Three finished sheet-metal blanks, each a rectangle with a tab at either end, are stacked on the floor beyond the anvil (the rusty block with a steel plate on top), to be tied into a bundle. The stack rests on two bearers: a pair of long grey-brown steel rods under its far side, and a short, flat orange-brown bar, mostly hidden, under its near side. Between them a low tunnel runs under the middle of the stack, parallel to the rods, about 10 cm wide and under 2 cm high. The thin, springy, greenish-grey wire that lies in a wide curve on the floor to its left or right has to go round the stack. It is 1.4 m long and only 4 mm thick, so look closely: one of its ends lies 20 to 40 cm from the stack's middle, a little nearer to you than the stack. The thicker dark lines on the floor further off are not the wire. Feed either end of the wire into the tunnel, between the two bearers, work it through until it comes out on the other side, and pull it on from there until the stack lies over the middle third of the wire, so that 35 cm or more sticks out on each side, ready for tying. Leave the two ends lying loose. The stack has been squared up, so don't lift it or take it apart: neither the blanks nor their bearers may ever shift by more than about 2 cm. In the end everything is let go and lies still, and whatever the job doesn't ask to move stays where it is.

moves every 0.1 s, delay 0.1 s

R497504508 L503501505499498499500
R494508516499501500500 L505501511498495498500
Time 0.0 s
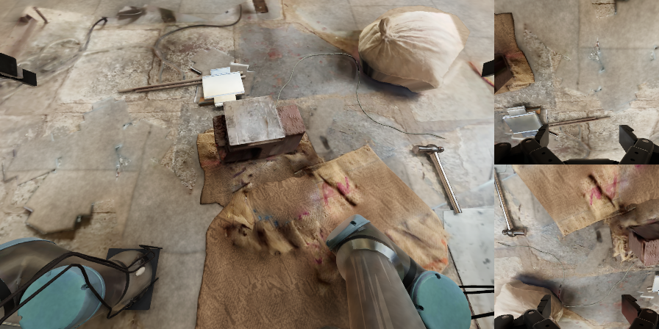C568 R608556316499587549400498501088 L394561317498590544400498500088

R487517535497503500500 L511503524496490495500
R480526552495504501500 L517505536494485492500
R473534568493505501460 L522508547492480490460
R468540580492506501460 L525511554491476488460
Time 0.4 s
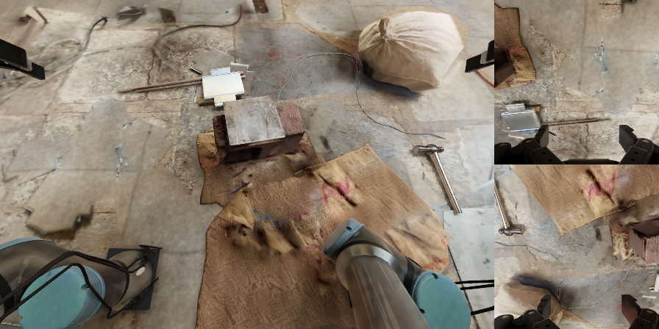C568 R606560323499589547400498502088 L396562322498591541400502493088

R465544588492506501460 L528514559490474487460
R463546592492506501490 L529516561490473487490
R462548593492507501460 L529519562489473487460
R461550594492507501462 L529521562489472487460
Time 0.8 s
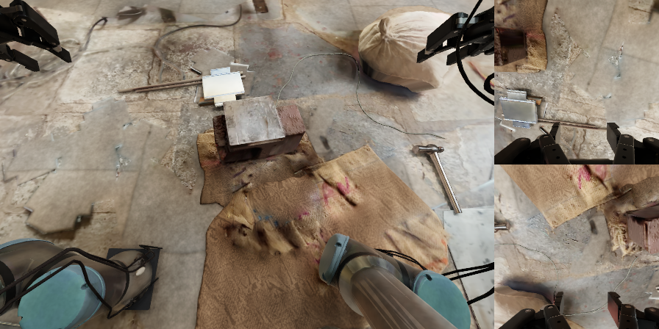C568 R597571346500592539400497508047 L403566337501595533406511469048

R462551593492507501473 L529524562489472486472
R462552593492507501472 L529526562489472486472
R462553592492507501483 L528528561489472486479
R463554592492507501500 L528530560489472486492
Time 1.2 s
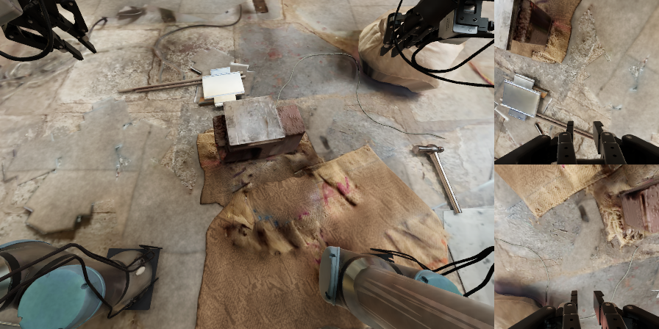C568 R589582365501594533401497514022 L409571350504597525415517450024

R463556591491507501500 L527533559489472486500
R463557591491506501500 L527534558489472486500
R464559590491506501500 L527536557489472487500
R464561588491506501500 L527538556489472487500
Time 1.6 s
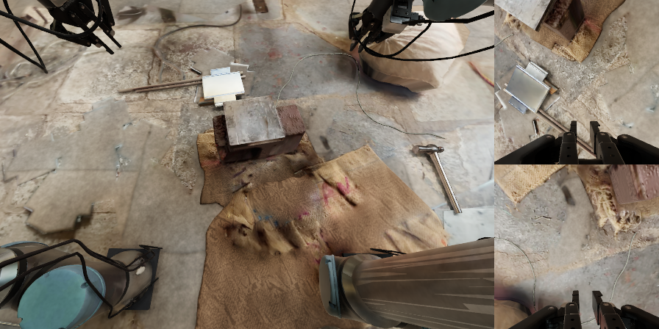C568 R579596390502597526402497520020 L417579366512598517434521428020

R465563587491507501500 L526540555489472487500
R465564586491507501500 L526542554489472486500
R466567584491507501500 L525543553489472486500
R466569582492507501500 L525544553489472486500
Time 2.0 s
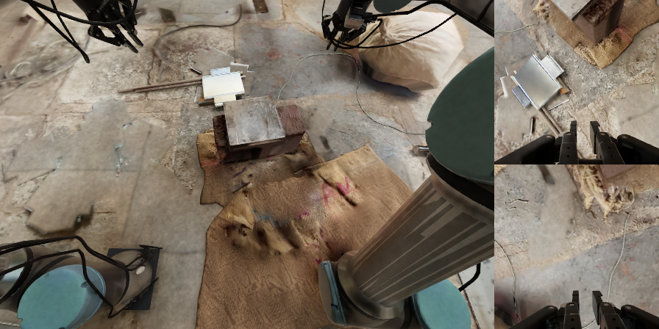C568 R571611411502598518403498526020 L423589379519597512455519413020

R468573579492507501500 L524546552489472486500
R469576576492507501500 L524547551489472486500
R471579571491506501500 L523548550489472486500
R473581566491506501500 L522549548489472486500
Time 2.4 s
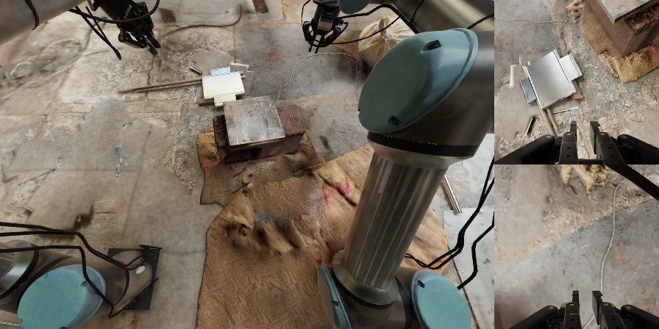C568 R564628431502599511405499531020 L429600391528596509479515403020

R477582555493505501500 L521549546489473487500
R480581546495504501500 L520549544489474487500
R485575533497502501500 L518545540490476488500
R488568524 L516541535491479489500
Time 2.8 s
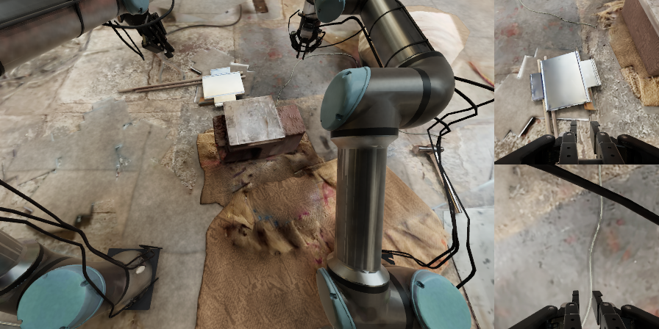C568 R558648444502600505406500535020 L434612402537593507503507400020

R492554515 L513532528493483492500
R495542509 L510525521495487494500
R497527505 L506516514497492496500
R498516503 L504510508498495497500
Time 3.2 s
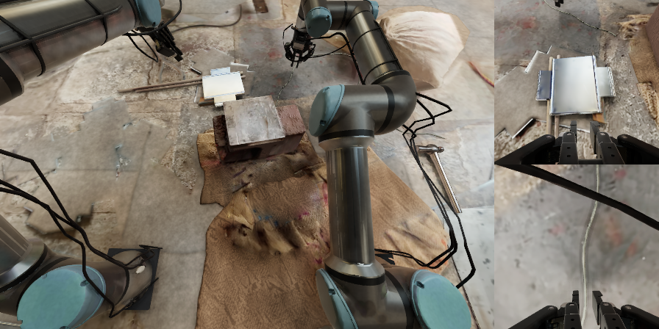C568 R557659447502600505406500535020 L437619408542591508515501401020

R498509501 L502506505499497498500
R498504501 L501503503
R498502500 L500502502
R499502500
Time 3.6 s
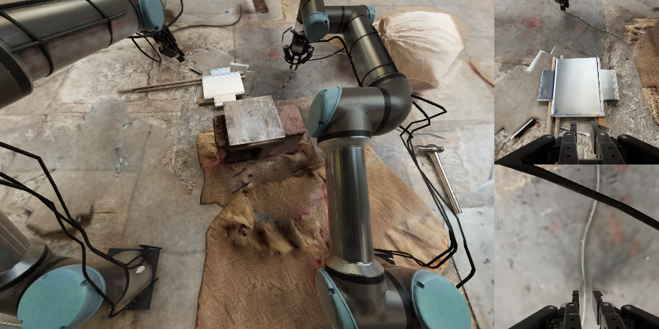C568 R556662448502600505406500535020 L438620409543590508519500402020

hold
hold
hold
hold
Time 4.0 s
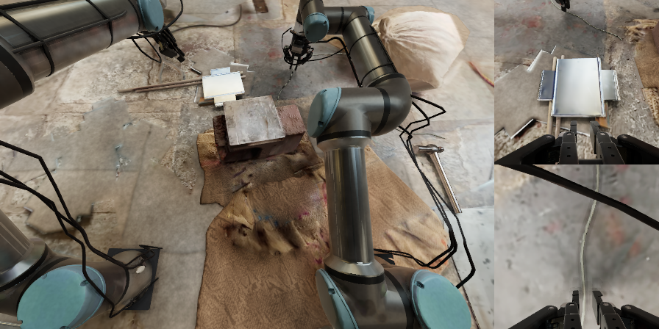C568 R556662448502600505406500535020 L438621410543590508519500402020

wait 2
R500500500500500500493
R500501500500500500493
R500502500500500500493
R500503500
R500504500
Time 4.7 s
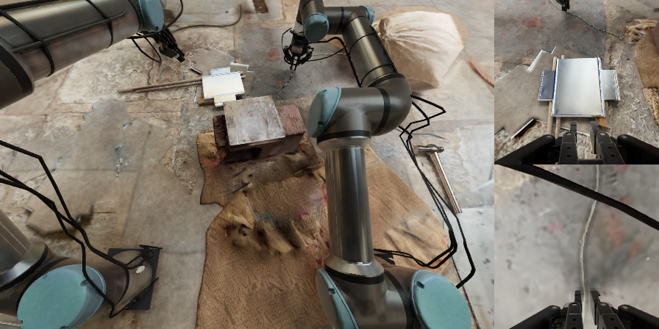C568 R556662448502600505406500535014 L438621410543590508519500402020

R500505499
R500506499
R500506499
R500504500
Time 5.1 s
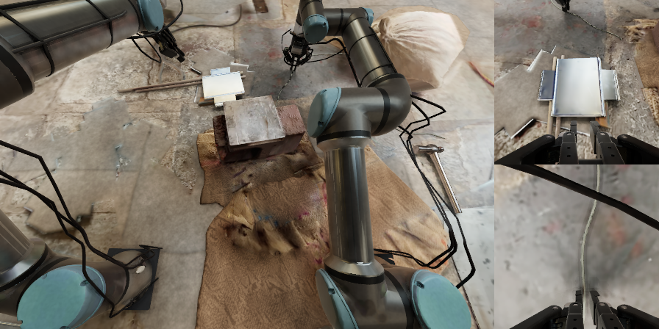C568 R556664448502600504406500535013 L437621410543590508519500402020

R500503500
R500502501
R500502500
R500503500
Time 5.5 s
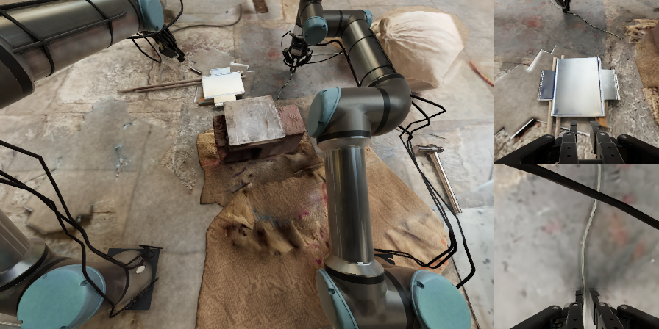C568 R556665448502600505406500535013 L437621410543590508519500402020

R500504500
R500503500
R500503500
R500500500
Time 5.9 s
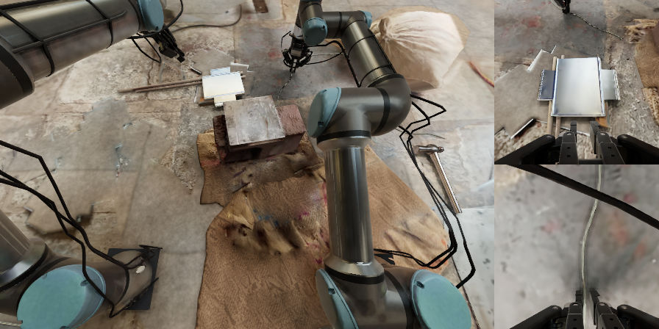C568 R556666448502600505406500535013 L437621410543590508519500402020

hold
R500499500
R500498499
R500497499
R500497499
R500497499
R500498500
R500499500
hold
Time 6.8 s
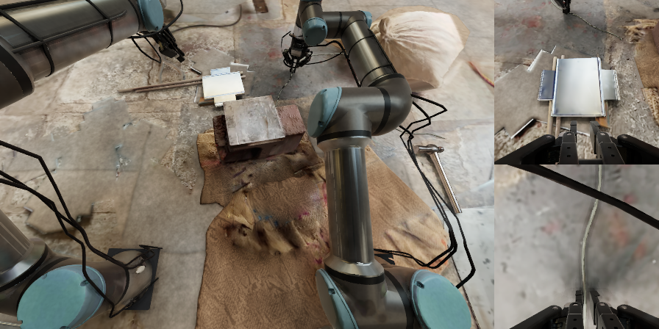C568 R556666447502600504406500535013 L437621410543590508519500402020

hold
R500499500500500500487
R500499500500500500487
R500499501500500500487
hold
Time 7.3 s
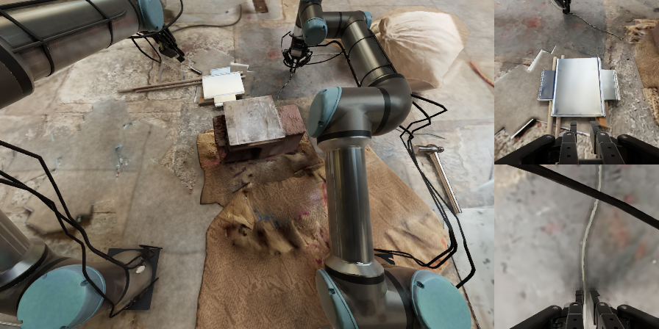C568 R556666447502600504406500535008 L437621410543590508519500402020

hold
hold
R500502499
R500502499
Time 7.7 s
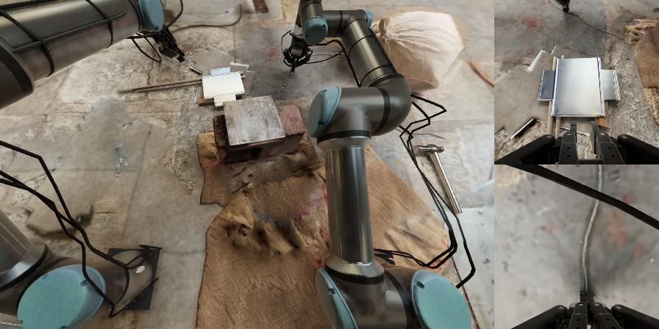C568 R556665448502600505406500535003 L437621410543590508519500402020

hold
hold
hold
hold
hold
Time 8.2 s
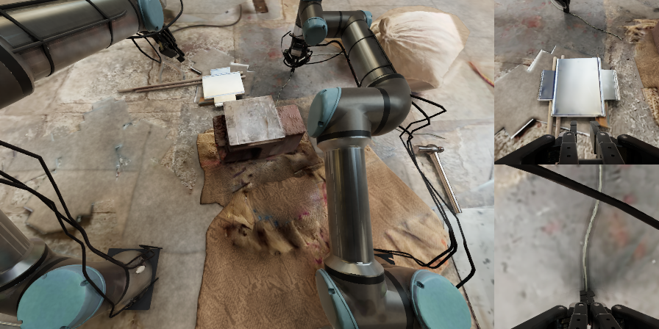C568 R556666447502600504406500535003 L437621410543590508519500402020

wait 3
R506497501501504500498
R511496501501507500498
R524495501501516500498
R535495500501524500498
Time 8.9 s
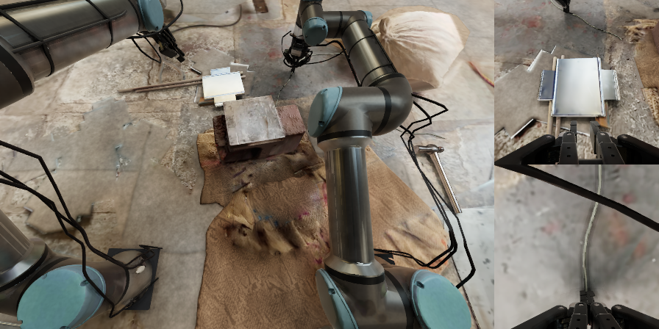C568 R558665448502600505408500539003 L437621410543590508519500402020

R543497499500532500498
R548498498500537499498
R546499497500541499498
R544499496500543499498
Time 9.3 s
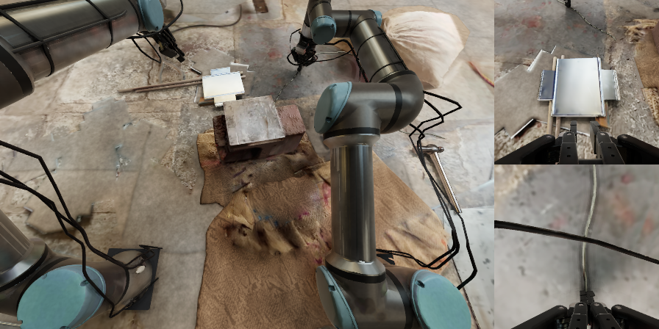C568 R567664447503600504422500562003 L437621410543590508519500402020

R538500495500544500498
R533500494500544500498
R525500492500544500498
R520500491500544500498
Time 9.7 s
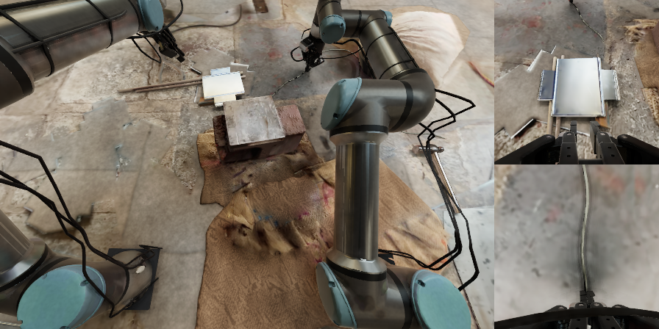C568 R576664446505600503449500586003 L437621410543590508519500402020

R513500490500541500498
R508500490500538500498
R504500492500531500498
R501500493500524500498
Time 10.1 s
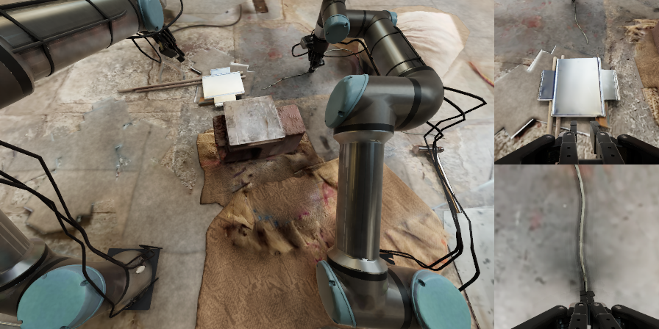C568 R579664444505600501480500598003 L437621410543590508519500402020

R500500495500516500498
R500500497500510499498
R501500498500505499498
hold
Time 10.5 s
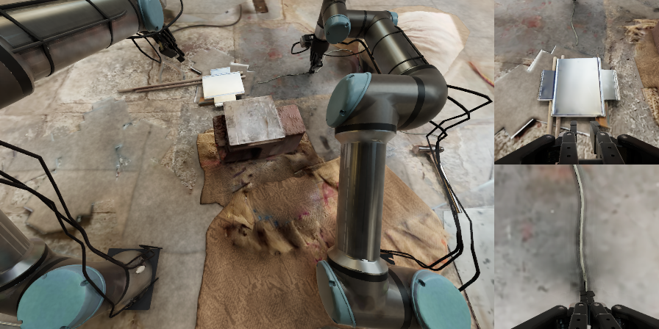C568 R579664443505600501493500600003 L437621410543590508519500402020

hold
hold
hold
hold
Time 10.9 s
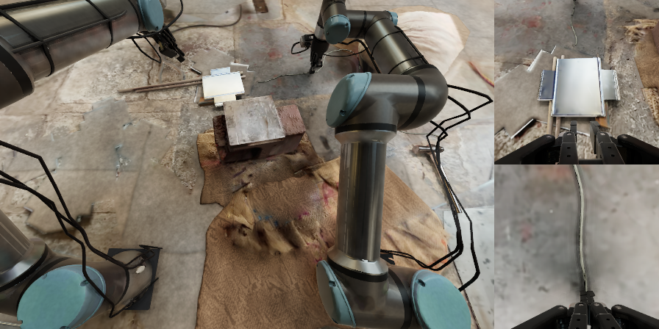C568 R579664443506600501494500600003 L437621410543590508519500402020

hold
R496500500500496500498 L499502499500500501500
R492500499500493501498 L499503499500500502500
R481500497500484501498 L497508499499500505500
R472500494500477501498 L495512499499500507500
R456500491500476500498 L494516499498500509500
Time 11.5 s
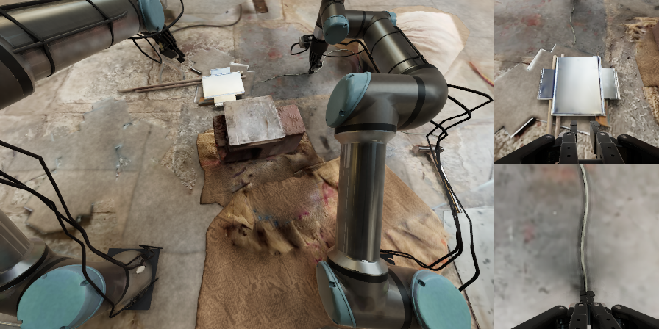C568 R576664442506600501486500599003 L437622409541591508519500402020

R444500488500477500498 L492519499498500510500
R434500486500484500498 L492522499498500511500
R428500484500490500498 L491522499498500511500
R425500483500494500498 L491523498498500512500
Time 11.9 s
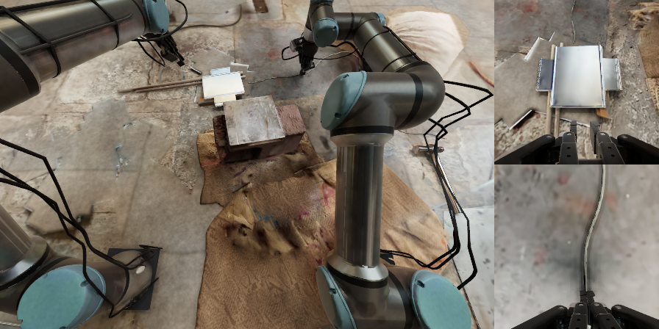C568 R563664439506600502469500595003 L435626409533594506519500402020

R424500483 L491523498497500512500
R424500483 L491523498497500512500
R424500483 L491524498497500512500
R423501482 L491523499498500512500
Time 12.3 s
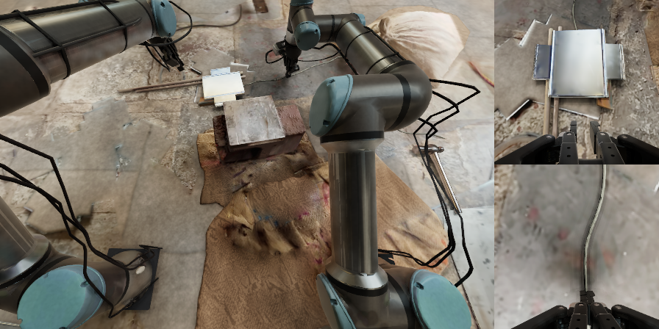C568 R545664435506600502467500594003 L433631408524597504519500402020

R423500482 L491523499498500512500
R423502482 L491523499498500512500
R423503482 L491523498498500512500
R424503482 L492523498497500512500
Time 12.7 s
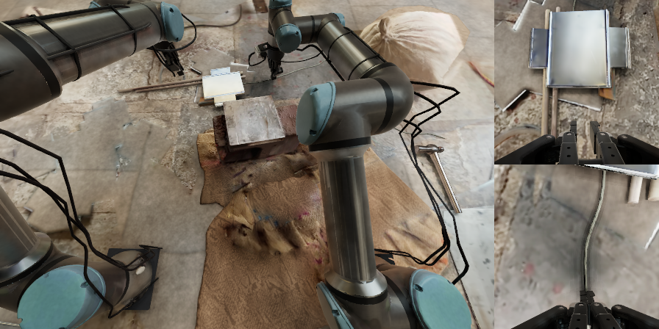C568 R526664431506600503467499594003 L431637408514599503519500402020

R425503483 L492522498497500511500
R431502484 L492520499498500510500
R436502485 L493518499498500509500
R449502488 L494514500499500507500
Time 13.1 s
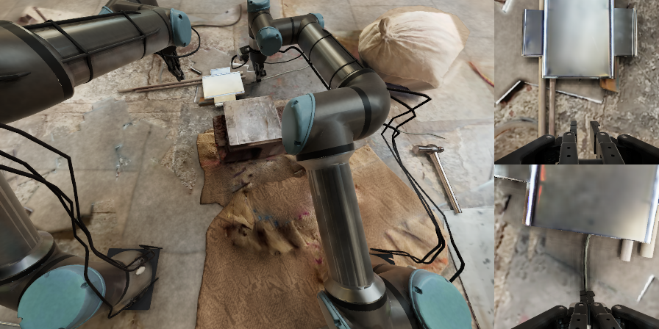C568 R509664427505600503467499594003 L429642408505600501519500402020

R460503490 L496511500499500506500
R474503493 L497507500499500504500
R484503496 L499504500
R492503497 L499503500
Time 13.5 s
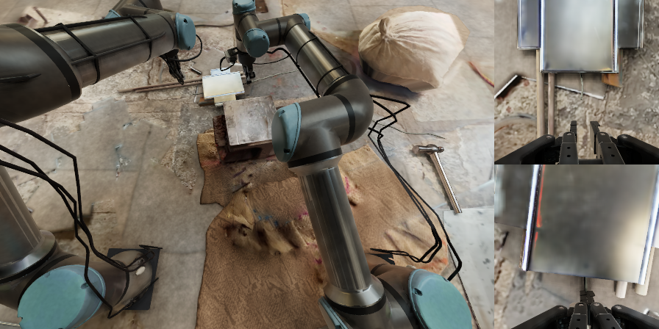C568 R500664425505600503467499594003 L428644408501600500519500402020

R496503498
R498502499
R499502499
R500502499
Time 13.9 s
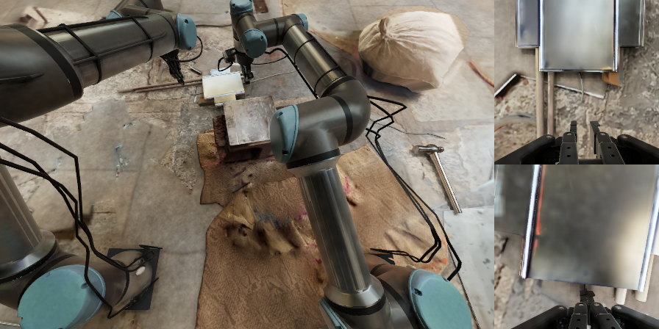C568 R499664425506600502467500594003 L428644408500600499519499402020

hold
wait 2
L505503501
L509506501
L518515502
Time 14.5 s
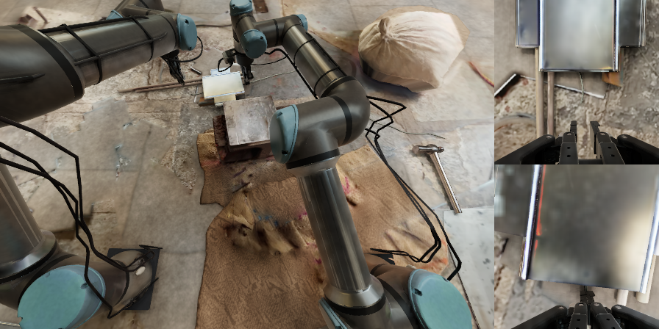C568 R499664424506600502467500594003 L428645408500600499519499402020

L526523503
L529533504
L530540504
L525542503
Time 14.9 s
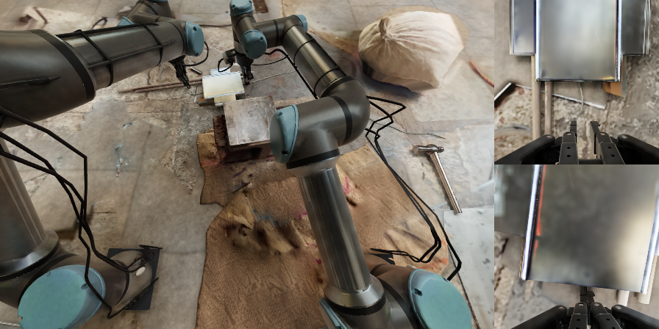C568 R499665424506600502467500594003 L434651408500600499519499402020

L519543502
L512537501
L507530500
L504520500
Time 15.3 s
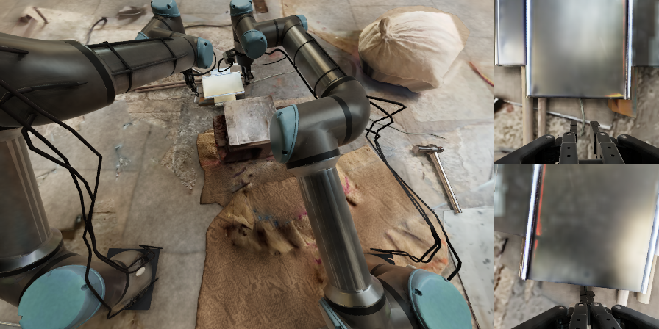C568 R499664424506600502467500594003 L439660409500600500519500402020

L502513500
L501507499
L501504499
L500502499
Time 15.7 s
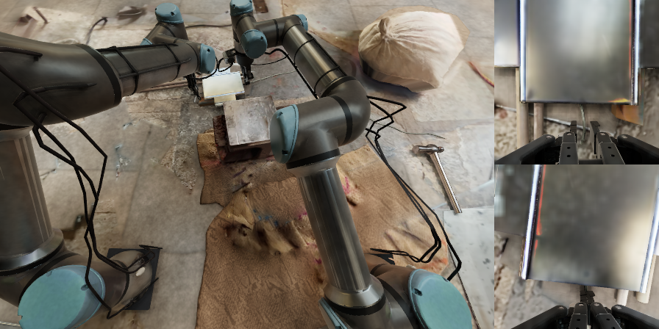C568 R499664424506600502467500594003 L439663409500600500519500402020

hold
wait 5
L500501500500500500493
L500502500500500500493
L500503500500500500493
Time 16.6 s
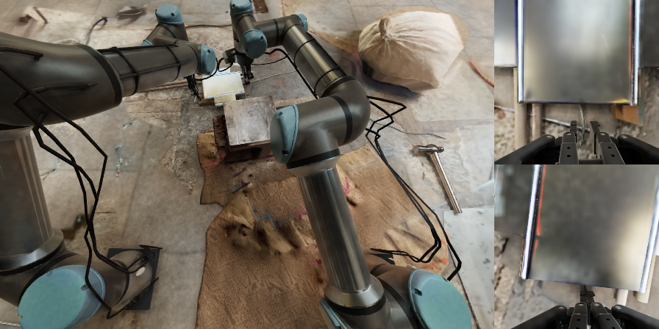C568 R499664424506600502467500594003 L439663409500600499519499402020

L500504500
L500504500
L500504500
L500504500
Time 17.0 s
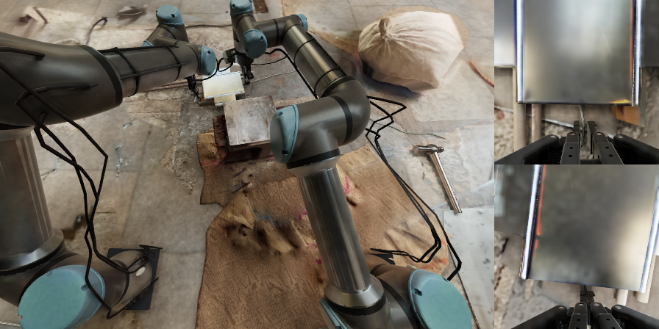C568 R499664424506600502467500594003 L439664409500600499519499402013

L500504500
L500504500
L500504500
L500505500
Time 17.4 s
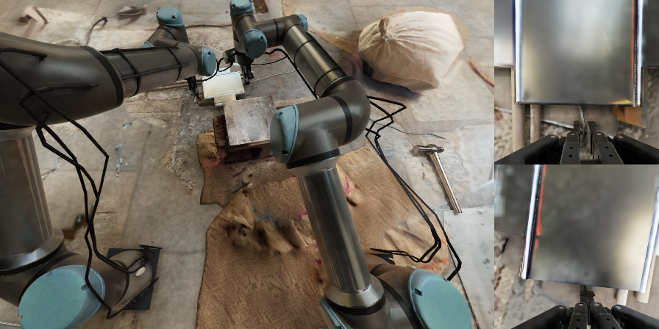C568 R499664424506600502467500594003 L439665409500600499519499402013

L500505500
L500505500
L500504500
L500504500
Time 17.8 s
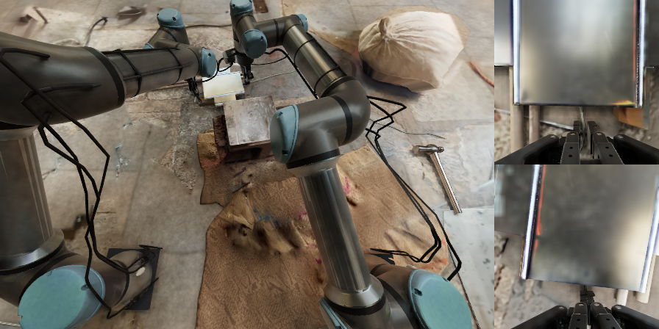C568 R499664424506600502467500594003 L439666409500600499519499402013

L500504500
L500500500
hold
L500499499
hold
L500500499
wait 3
L500501499500500500487
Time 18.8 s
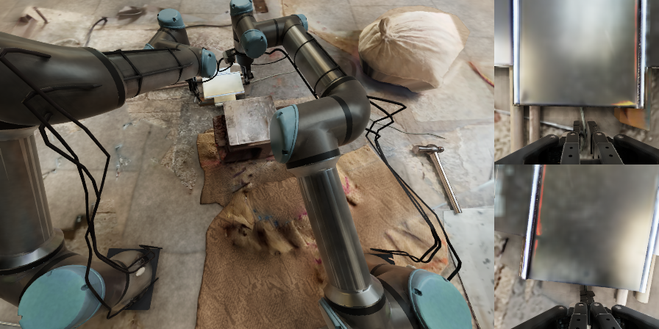C568 R499664424506600502467500594003 L439666409500600500519500402013

L500501499500500500487
L500501499500500500487
hold
L500498499500500500495
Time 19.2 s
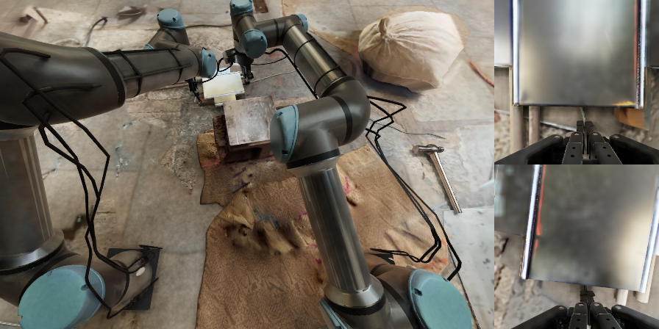C568 R499664424506600502467500594003 L439667409500600500519500402004

L500497499
L500497499
L500497499
L500498499
L500498500
L500498500
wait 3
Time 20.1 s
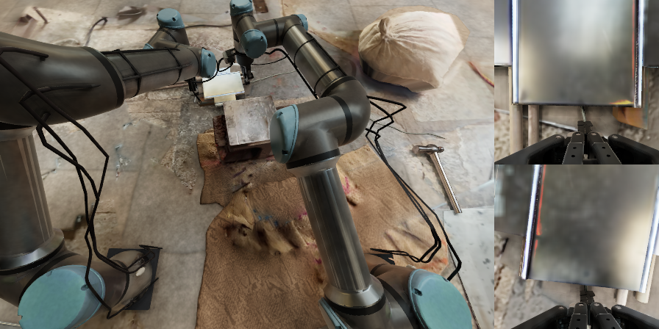C568 R499664424506600502467500594003 L439666409500600500519500402003

hold
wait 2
R500500500500500500532 L500500500
R500499500500500500532 L500499500
R500491500500500500532
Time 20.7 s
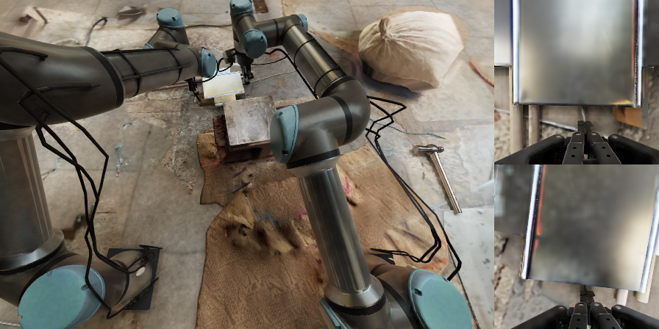C568 R499664424506600502467500594003 L439666409500600500519500402003

R500484500500500501532 L500498500
R503466497499500501519 L493496499
R505449495499500502500 L487495498
R513435488499500503500 L469494495
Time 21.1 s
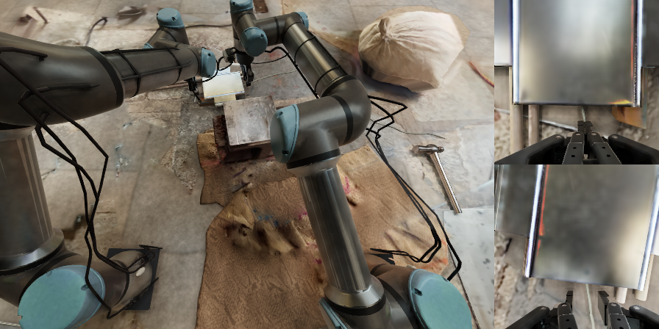C568 R499660424505600502467500594034 L439665409500600500519500402003

R519426482499500503500 L452494492
R527427474499500504500 L432496489
R532431468499500503500 L417497487
R534441466499500503500 L405498485
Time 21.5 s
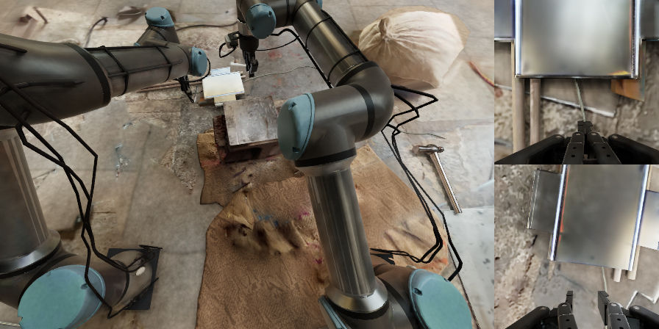C568 R504643420503600501467500594034 L427664406500600500519499402003

R534450466 L397499483
R529462471 L393499482
R523472477500500502500 L391500482
R516482484 L391500481
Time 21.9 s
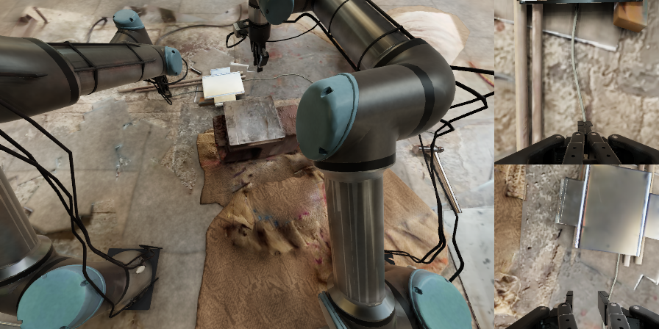C568 R512632412501600500467500594034 L402664402500600500519499402003

R509489491 L390500480
R505493495 L390500480
R502496498 L390500479
R501497499 L390499479
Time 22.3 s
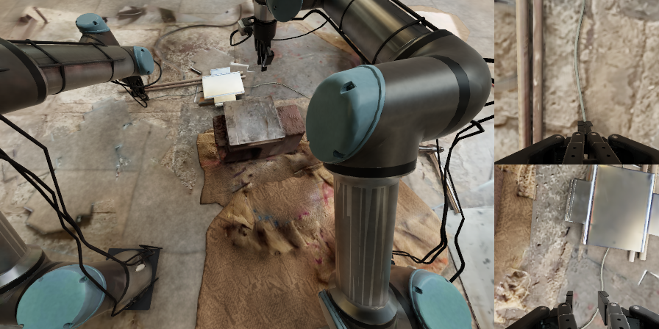C568 R514630410500600500467500594034 L376664398500600500519499402003

R501497500 L390499479
R500498500 L390499479
L390501479
L393502479
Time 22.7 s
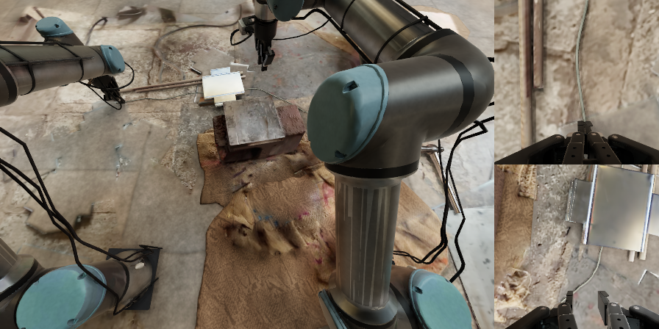C568 R514629410500600500467500594034 L349663393500600500519500402003

L396502480
L406502482
L415502483
L433502486
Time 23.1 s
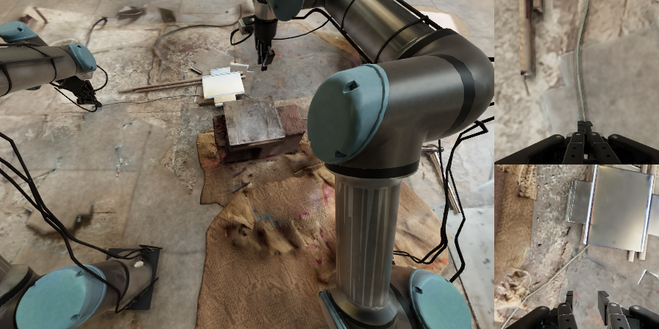C568 R514629410500600500467500594034 L328663389500600500519500402003

L449502489
L467502493
L480502496
L489502498
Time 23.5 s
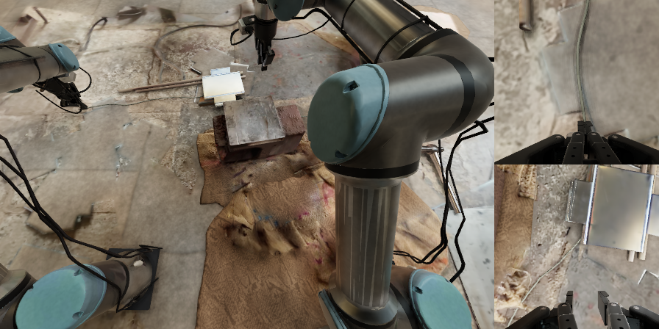C568 R514629410500600500467500594034 L314663386500600500519500402003

L494502499
L497502499
L498501499
hold
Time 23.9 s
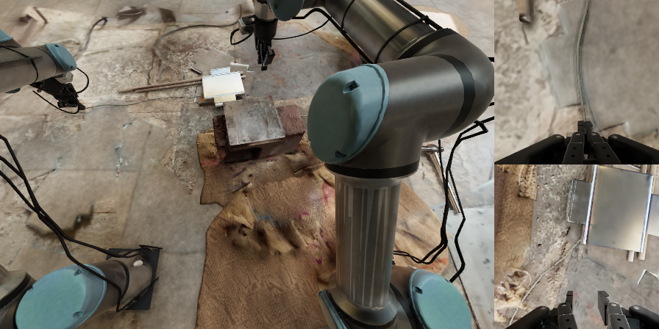C568 R514629410500600500467500594034 L313664385500600500519500402003

hold
hold
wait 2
L501499501500500500538
L501499501500500500538
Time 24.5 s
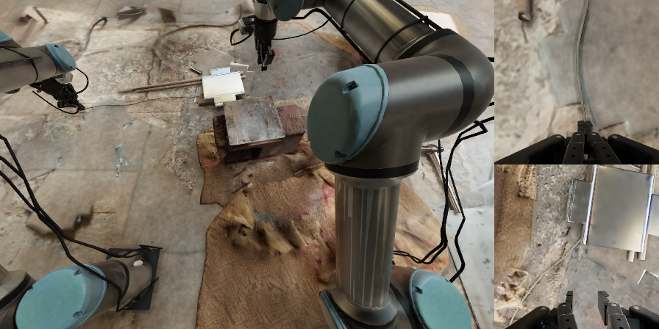C568 R514629410500600500467500594034 L312664385500600500519500402003

L501488500500500500538
L501477500500500500538
L501455498500500500528
L501435496500500500513
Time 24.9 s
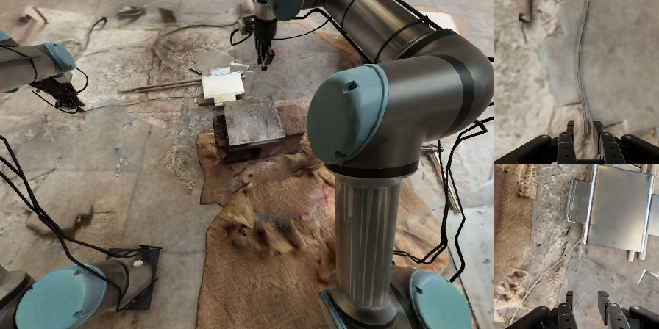C568 R514629410500600500467500594034 L313661385501600499519499402041

L502424490
L503419485
L503430483
L503442482
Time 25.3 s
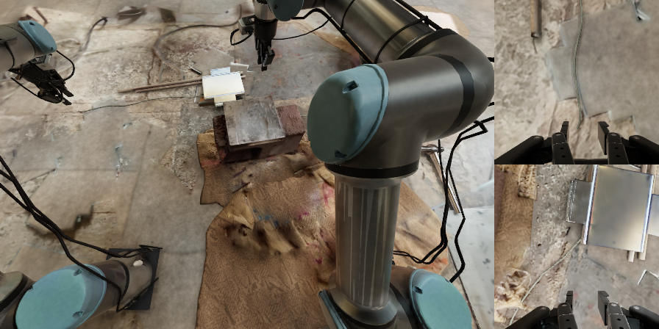C568 R514629410500600500467500594034 L313646383501600499519499402040

L501461486
L501476491
L500487494
L500493497
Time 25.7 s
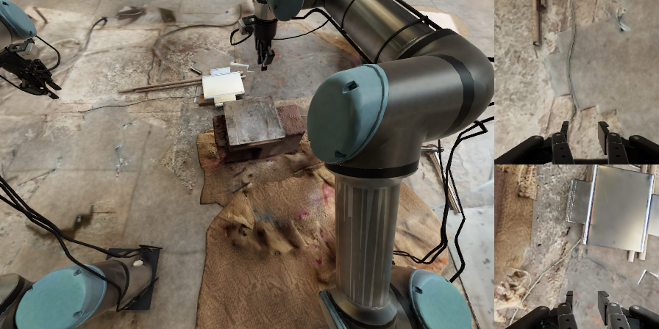C568 R514629410500600500467500594034 L314635380501600499519499402040

L499496498
L499498499
L499498499
hold
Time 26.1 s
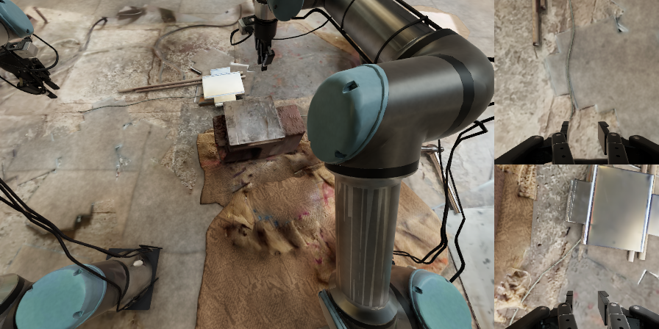C568 R514629410500600500467500594034 L314634379501600499519499402040

hold
hold
hold
hold
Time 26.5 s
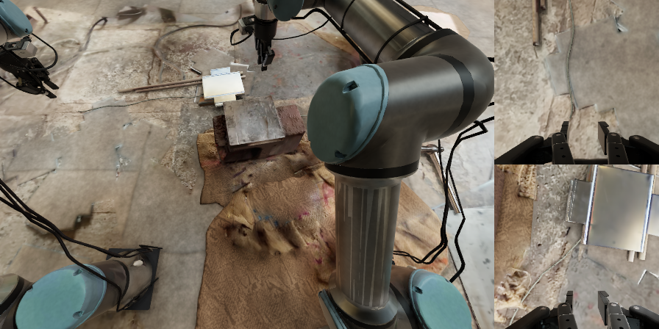C568 R514629410500600500467500594034 L314634379501600499519499402040

hold
hold
hold
hold
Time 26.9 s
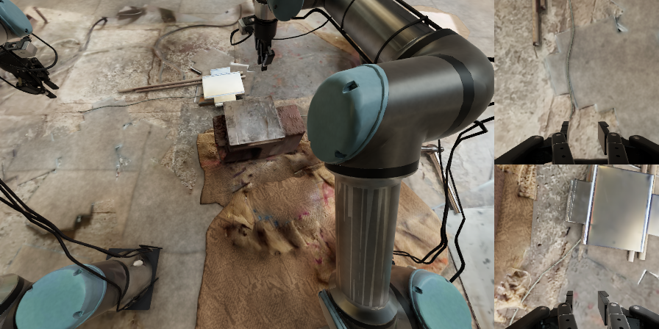C568 R514629410500600500467500594034 L314634379501600499519499402040

hold
hold
hold
hold
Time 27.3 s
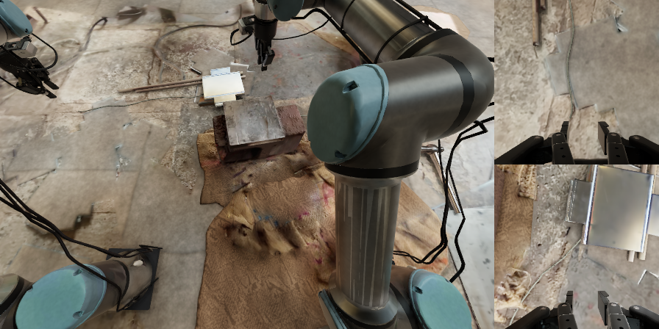C568 R514629410500600500467500594034 L314634379501600499519499402040

hold
hold
hold
hold
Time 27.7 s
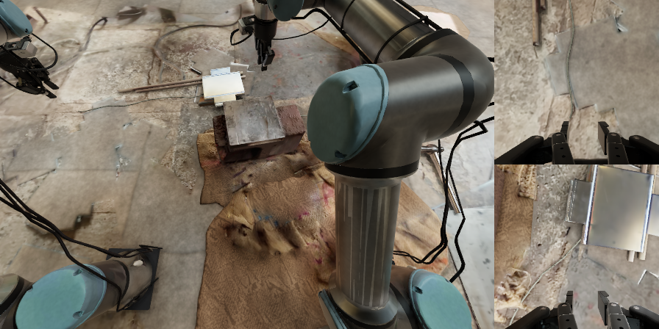C568 R514629410500600500467500594034 L314634379501600499519499402040

done
